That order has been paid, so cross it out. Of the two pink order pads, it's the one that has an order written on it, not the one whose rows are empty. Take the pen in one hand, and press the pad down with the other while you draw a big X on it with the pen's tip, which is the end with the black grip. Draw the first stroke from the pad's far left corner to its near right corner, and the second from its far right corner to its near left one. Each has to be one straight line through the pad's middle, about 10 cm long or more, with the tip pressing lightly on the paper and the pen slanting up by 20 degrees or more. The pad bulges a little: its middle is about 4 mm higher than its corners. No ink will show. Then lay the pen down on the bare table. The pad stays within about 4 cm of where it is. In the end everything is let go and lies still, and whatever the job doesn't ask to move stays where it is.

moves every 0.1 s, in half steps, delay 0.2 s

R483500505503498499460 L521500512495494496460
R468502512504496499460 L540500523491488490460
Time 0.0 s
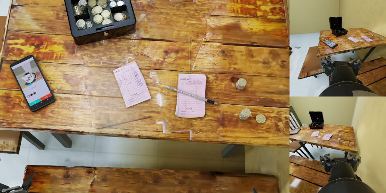C571 R582753279487560579598499517102e562710136 L412751293528560575594500466102e398701146

R451502516508496501460 L566492535490486486460e438504541
R448502519508494501460e516482491 L568494535488482487463e373458562
R451500516506494500460e529476491 L565502521486488491475
R450504514504494499460 L566502522486488491486
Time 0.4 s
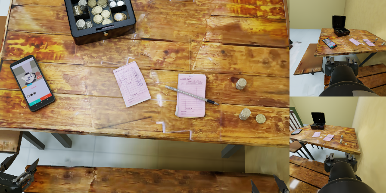C571 R578753281486558580598497519061e561710136 L418751298525562575596492475062e394704150

R447504517506494500466 L567498531487484489500e423520606
R453502517506494500479e514498503 L562496529489488490500e447532600
R455502518506494500494e522496504 L562496529489488490500
R448504519506494500500 L562498533488484487500
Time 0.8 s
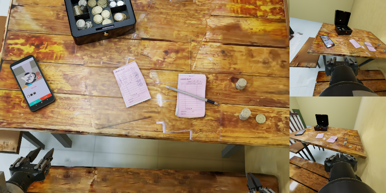C571 R568754284483554582597496522006e564708135 L430752303520568570598483489037e373702168

R453504517506494502500 L562494533490486488500e499562608
R453502519506494502500 L559498532489484490500e497550618
R454504521504494499500 L560502535486482491500
R455504520504494499500e518512515 L559502532489486490500
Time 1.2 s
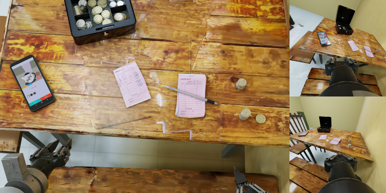C571 R558754289480551584596495526000e566709137 L443752310518573566596473503037e373718191

R456504520504494501500e520514516 L560500535490484488500e533542608
R452508521504494501500 L562504533485480488500e538534618
R458506521504494499500 L554502533486484491500
R456506520504494501500 L559502532487486489500
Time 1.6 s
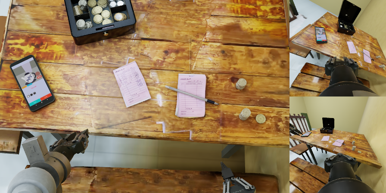C571 R551755292477548584596494529000e568712139 L453752315517577562593467516037e379728210

R453506523504494501500 L560506535485482488500e465436655
R458506523504494501500 L550504533488484491500e452412655
R458508521502494501500 L541504538489482496500
R455510524502494501500 L558508534484482492500
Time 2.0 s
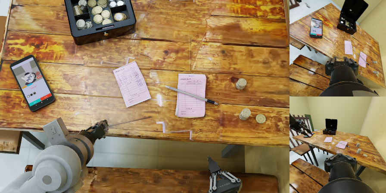C571 R541756297473546585594494533000e569717144 L467752322516582555586461533037e382726238

R458506523502494501500 L551504536488484493500
R459508524502494501500 L549506535488482493500
R457508525502494501500 L558510534484480490500e542456583
R460510522502494501500 L550504537488482491500
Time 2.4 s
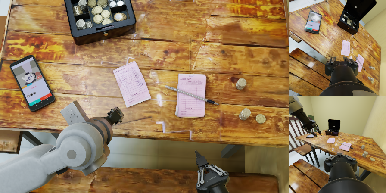C571 R534757301470544584593493537000e569722148 L476753328515586549580460545037e382714260

R459508524502494501500 L548508537486482493500
R456510527502492501500 L558510534482480491500e556478557
R459508525499494502500e508526537 L551506536486480493500e549474552
R465510521499494502500 L548508537488480493500
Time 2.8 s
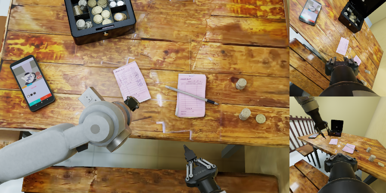C571 R525759306465543584591493541000e569728155 L489754334515590541569461561037e393708274

R465508521500494500500 L555512535484480490500
R467510520500494500500 L552510532484482490500
R470506519 L551510536484480492500e551476536
R475508516500496500500 L553512534484480492500e552468538
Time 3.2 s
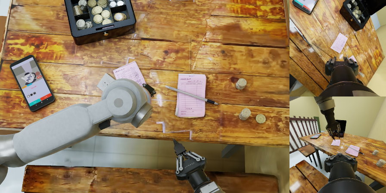C571 R519760310462543582589493544000e570732161 L499756340516593534559463572037e403706282

R476506513500496500500 L546508538488482493500
R486506508 L522510521492488497500
R490504505e512504515 L520510516492490497500
R492504505498498499500e514504514 L524510515493490495500e523486513
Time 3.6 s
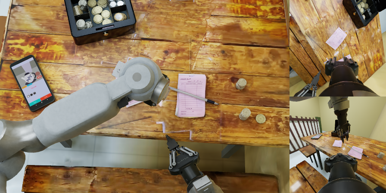C571 R513761313460542581588493547000e569735166 L510758346518595526546469583037e415702288

R492504505 L527510514493490495500e523486513
R492504504 L516508514494492498500
R493504502500498500500 L516508508494494498500
R495504502 L514504509496494499500
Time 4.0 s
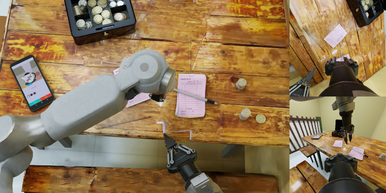C571 R512761314459543581588494548000e570736168 L515759348519596523540471587037e419701290

R495502502 L512502509497496497500
R495502502 L512502507497496497500
R495500502 L508504507
R495502502 L511506504496496499500
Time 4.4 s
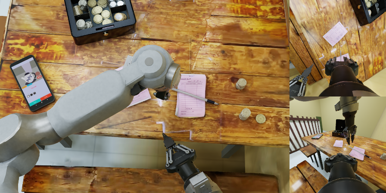C571 R511762315459543580587494548000e570736169 L518760350520596521537473589037e423701291

R496502501e511500506 L509504503
Re512498507 L506502502
hold
hold
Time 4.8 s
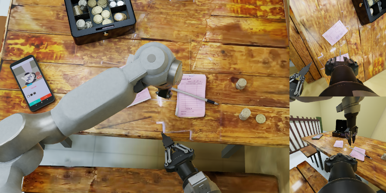C571 R510762315459543581587494548000e570736170 L519761350520596519535475590037e425702291

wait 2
L500526511498498506500
L500554523494498511500
L499560519494498511500
L495548513497496508500
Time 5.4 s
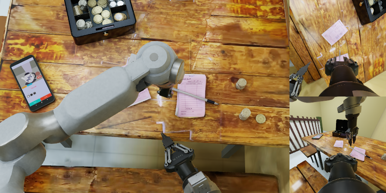C571 R510762315459543580587494548000e571736170 L520764352518597518535476591037e427702291

L497530508499498504489
L500520500499500502489
L499508502499500502466
L501504498499502502471
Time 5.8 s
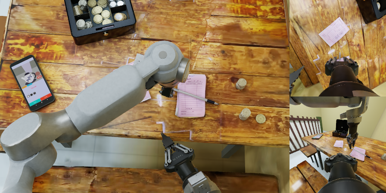C571 R510762315459543580587494548000e571736170 L520772354514598517534479592032e432702291

L498502499500502500482
L497502501500500500493
L498502499500500500493
L498502499500500500493
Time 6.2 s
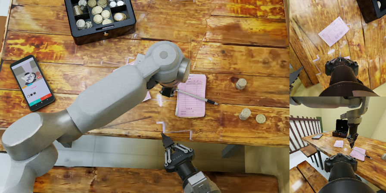C571 R510762315459543580587494548000e571736170 L520773354514598516535480592007e433702291

L496484499
L494468498
L483448505
L474442507
L480462508
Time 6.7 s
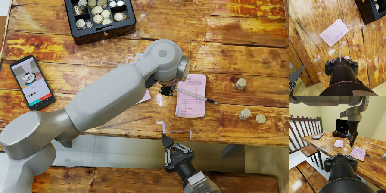C571 R510762315459543580587494548000e571736170 L519769354514598516535480592007e432701292

L495486502
L501502496
L499502496
hold
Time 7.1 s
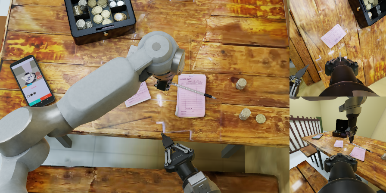C571 R510762315459543580587494548000e571736170 L516762355514598517534479592007e429698293

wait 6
R494500511499498502500 L476492519504504506493
R487500523 L455482537507510511493
R489498517 L464482534505506508493
R487500519 L464484534505506508493
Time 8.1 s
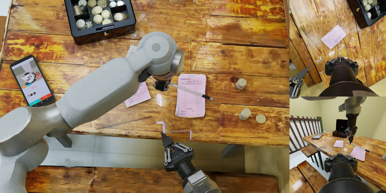C571 R510762316458543580587494549000e571737172 L514762356512598517538479590007e428697293

R485502524499498497500 L453484536508510514493
R480500531 L439476550510510514493e478456513
R485498522 L459482536507508509493e481462512
R482502527 L457482537507508511493
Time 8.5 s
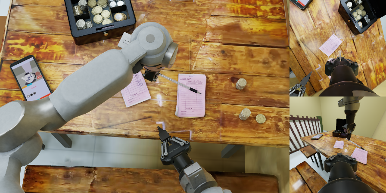C571 R507763321458544580587494549000e570740177 L505759363506598521545478587007e425692295

R476504538498498499500e498516552 L451482540508512514493
R470502547e498518563 L439476550510512514493
R483500530 L460484532505506508493
R483504528 L461484531507508509493
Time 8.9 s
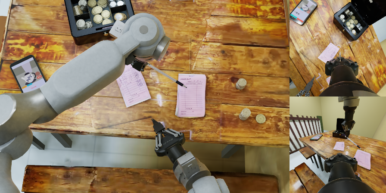C571 R503763327457544579586494550000e568742185 L496755371500597526553478582007e422686297

R479508535498500499500 L453482536510512514493
R476506542e497510556 L441478545510512514493e479466505
R476508538498498499500e504506555 L444478543510514514493e479464505
R478512537 L437480545511514517493
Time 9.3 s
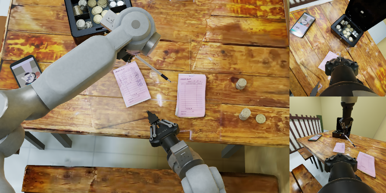C571 R499764334457545578586494550000e567745193 L487752377494595531561479577007e418683297

R482510532 L446484538509512516493
R479512529 L446484536509512516493
R481514529498498499500e506500541 L439484539511514517493
R485512524e513498539 L446488531510512514493
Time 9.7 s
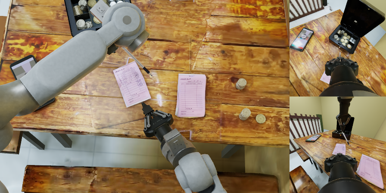C571 R496766340457546578586494551000e566746202 L475749385487592538570482569007e414678298

R491512520 L458492523509512512493
R491514512 L465492519509512512493e477474498
R492512510 L464494517507510511493e477470498
R494506511e518494521 L471494515505508508493
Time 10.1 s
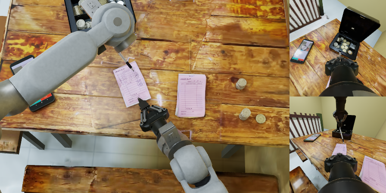C571 R493769344456547577585494552000e567746208 L466747390482588544577484562007e410676297

R493506506e524492522 L481496510504506506493
R498506506 L484498509504506506493
R497506503 L489498507505506504493
R497506503 L487500506503504503493e492480499
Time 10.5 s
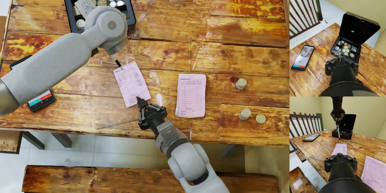C571 R492771346456547577585494552000e570745211 L459747393479585549581487557007e406672296

R497504501e515494512 L490500505503504503493e496476501
R497504501e520492516 L487496506502504505493
R499504502 L488498504
R499506502 L490500505503502503493
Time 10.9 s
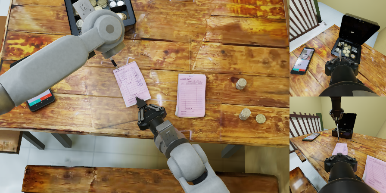C571 R492772346456547577585495552000e571744212 L457747394478583551583488555007e404669296

R500506500 L494498504
R500504500
R500504500
R498504499
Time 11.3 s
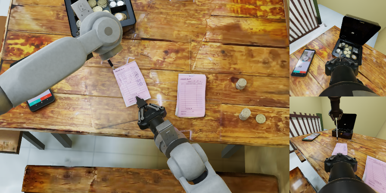C571 R491772347456546577585494552000e572744213 L455747394477582552584489554007e404669295

R499504497
R499504497
R499504497
R499504497
R499504497
R501504498
R501504498
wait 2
L503514499
L503528497
L500538500
L495534507
L502518501
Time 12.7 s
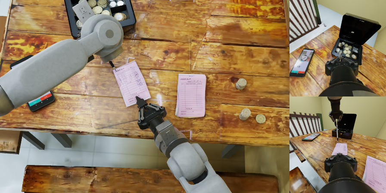C571 R491772347456546577585494552000e572744213 L456750395478582553584489553007e404670295

L510510491
L522508480
L530508475
L534508472e511490506
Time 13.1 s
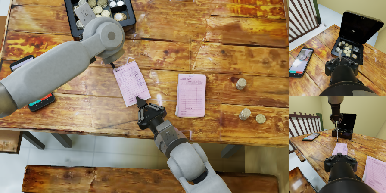C571 R491772347456546577585494552000e572744213 L456752395477582553584488554007e405672296

L534506470e512486507
L536502473
L536502473
L536504473
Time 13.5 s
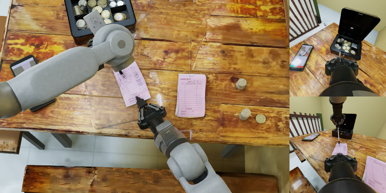C571 R491772347456546577585494552000e572744213 L462753390477582553584489554007e407670297

L534504472
L534506472
L534508472
L534508472e519488507
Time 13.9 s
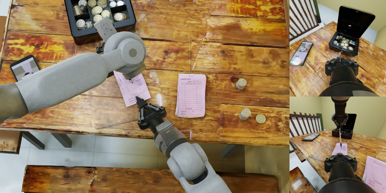C571 R491772347456546577585494552000e572744213 L469753385477582553584489554007e410670298

L534508472e521486508
L532506476
L530508477
L522506480
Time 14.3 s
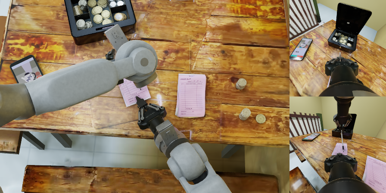C571 R491772347456546577585494552000e572744213 L475754381477582553584489554007e413669299

L517506483
L512492490
L512478496e508476503
L511466528501512503493e508470503
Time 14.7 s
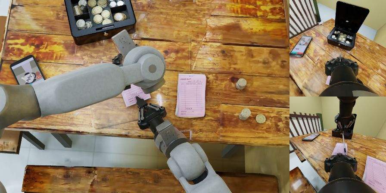C571 R491772347456546577585494552000e572744213 L480755377477582553584489554007e416668299

L511462557504522508493
L500476551504518508493
L503482556506520507493
L506486564505524508493
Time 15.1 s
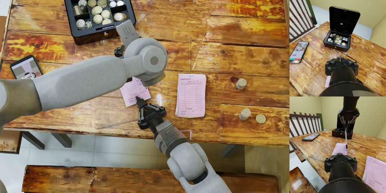C571 R491772347456546577585494552000e572744213 L482749381480581555588491546007e418665300

L503488563504520508493
L506496564505524508493
L506506570507528511493
L502510554503520510493e513520500
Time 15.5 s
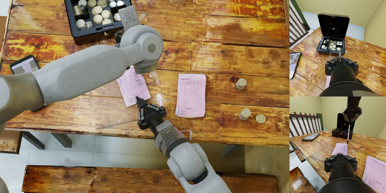C571 R491772347456546577585494552000e572744213 L485746393486578561595493531007e419663300

L503518537504516508493e511528500
L512532530502518505493
L508534518501512504493
L497526509
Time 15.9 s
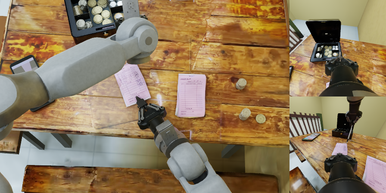C571 R491772347456546577585494552000e572744213 L487748405493575566599499512007e422666301

L493514495
L494510483
L492510469
L494508464e470514493
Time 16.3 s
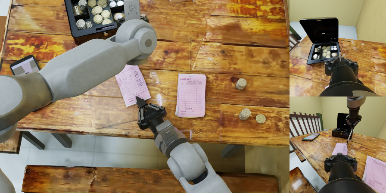C571 R491772347456546577585494552000e572744213 L488751406494574567600500509007e423667301

L496508458e467516492
L497508454
L497506454
L495504456
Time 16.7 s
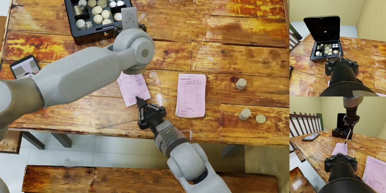C571 R491772347456546577585494552000e572744213 L486752400493574567600501509007e417669300

L495504456
L495504456
L497504456e472514490
L494506457e472516490
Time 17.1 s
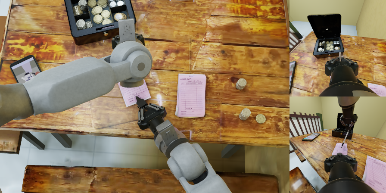C571 R491772347456546577585494552000e572744213 L484752392493574567600500509007e412669298

L495510456
L495508456
L496508458
L495508462
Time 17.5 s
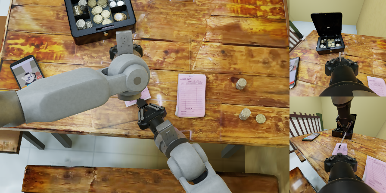C571 R491772347456546577585494552000e572744213 L483753384493574567600500509007e407671297

L495508468
L494508475
L493494485
L491478490
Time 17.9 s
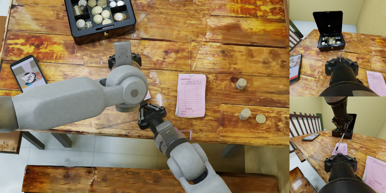C571 R491772347456546577585494552000e572744213 L482753378494574567600500509007e404671295

L483462494
L479456492
L485474495
L497492497
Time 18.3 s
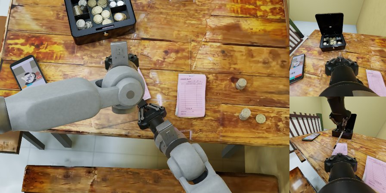C571 R491772347456546577585494552000e572744213 L480749376493574567600501509007e401669295

hold
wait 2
R505478493 L482512498489494496493
R511456487 L463524497477486494493
R520442482504502501500 L443528505473480492493
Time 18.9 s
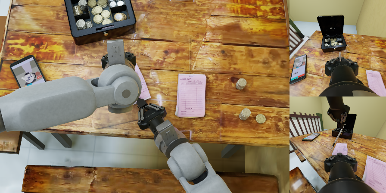C571 R492772347456547577585494552000e573744212 L478747374494576565600500509007e399668294

R523432483509502503500 L440534501472480494493
R527442478508502503540e539486476 L439540497472480494493
R530448477508502503540e542482477 L443544494473482492493
R527454478508502503540 L445548493475482493493
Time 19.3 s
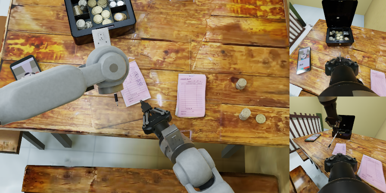C571 R496767341457547577586495551004e576743208 L469754373491587548598498521007e397669293

R522460480508502503540 L451548493479484494493
R516466491508502503540 L469532497486490497493
R512468496506502502540e529486498 L477528500490490498493
R510470495506502502535e532484501 L484528498490492498493e505528498
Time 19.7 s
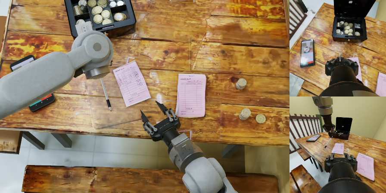C571 R501763336458546578586494550059e583740203 L460763370491594532595499531007e395672291

R508470496508500501522 L486530497490494498493e505532498
R503472497506500502510 L488524498491494497493
R503476499 L491516501494494498493
R506472502506500502500e522488504 L493514502496496499493
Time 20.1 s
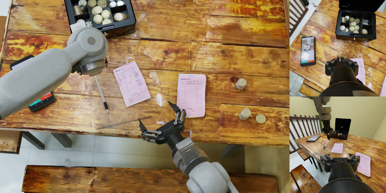C571 R504762334458545579587494550100e587737201 L457769369491597524594500535007e396676291

R506474500506500502500e528484506 L498512499496498499493
R504474501506500502500 L497512501496498499493
R502474501506500502500 L499510502496498499493e507522498
R504474501506500502500 L497512501496496499493e505526498
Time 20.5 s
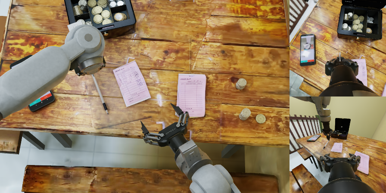C571 R505761332458546579587494549101e590735201 L455772369491597521593500537007e396677291

R504474501506502502500e521486506 L498512499
R501474504506502502500e518488509 L499506502
R496476505506498502500
R495474509506500502500
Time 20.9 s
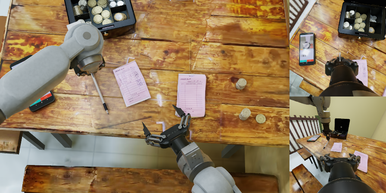C571 R507761331459545579587495549101e593734200 L455774368492598519592500539007e397680291

R495476509506500502500
R495476509506500502500
R495476507506500502500
R495476507
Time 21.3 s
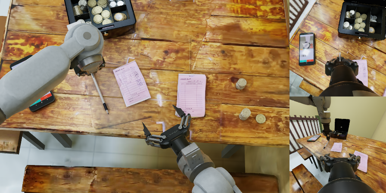C571 R507761331458545579587494549101e594733201 L455774369492598519592500539007e397680291

R495476507
R495478507
R495478507
R498484506
R498484506
R498484506
R498488506
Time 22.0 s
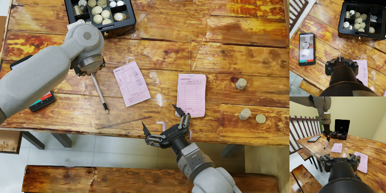C571 R506760331458544579587494549101e594733201 L455774369492598519592500539007e398680291

R499494504
R499496502
hold
hold
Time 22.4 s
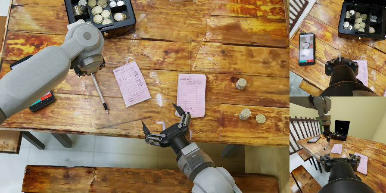C571 R506758331458543580587494549101e594733201 L455774369492598519592500539007e398680291

L500500500498500499522
L500500500498500499522
L498498499500500500518
L496500499500500500506
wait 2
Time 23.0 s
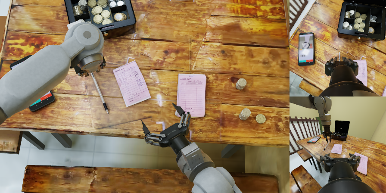C571 R506758331458543580587494549101e594733201 L455774369492598518592500539027e398680291

hold
L499476491507502505500
L500452483512504507500
L508430467519508507540
L508422456523510506540
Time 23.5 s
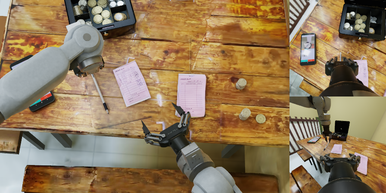C571 R506758331458543580587494549101e594733201 L454771368490597521592501539028e395679290

L507432445521512508540
L509442441519512507540
L507468462511508504533
L508490484502504501521
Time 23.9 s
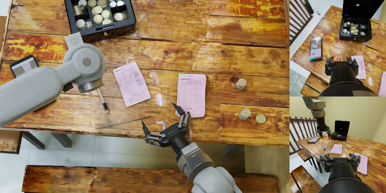C571 R506758331458543580587494549101e594733201 L454758360486592536594500535074e387675286

L503498499500500500508
hold
hold
hold
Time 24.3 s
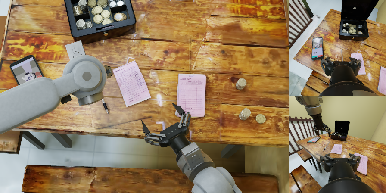C571 R506758331458543580587494549101e594733201 L454755357486591538594500533101e384674284

hold
hold
hold
hold
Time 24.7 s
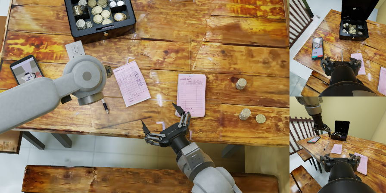C571 R506758331458543580587494549101e594733201 L454755357486591539594500533101e384674284

hold
hold
hold
hold
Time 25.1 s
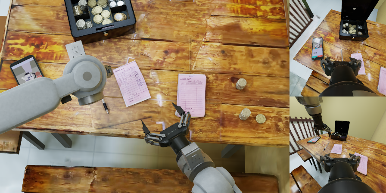C571 R506758331458543580587494549101e594733201 L454755357486591539594500533101e384674284

hold
hold
hold
hold
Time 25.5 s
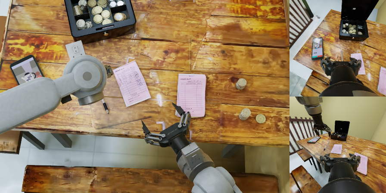C571 R506758331458543580587494549101e594733201 L454755357486591539594500533101e384674284

done
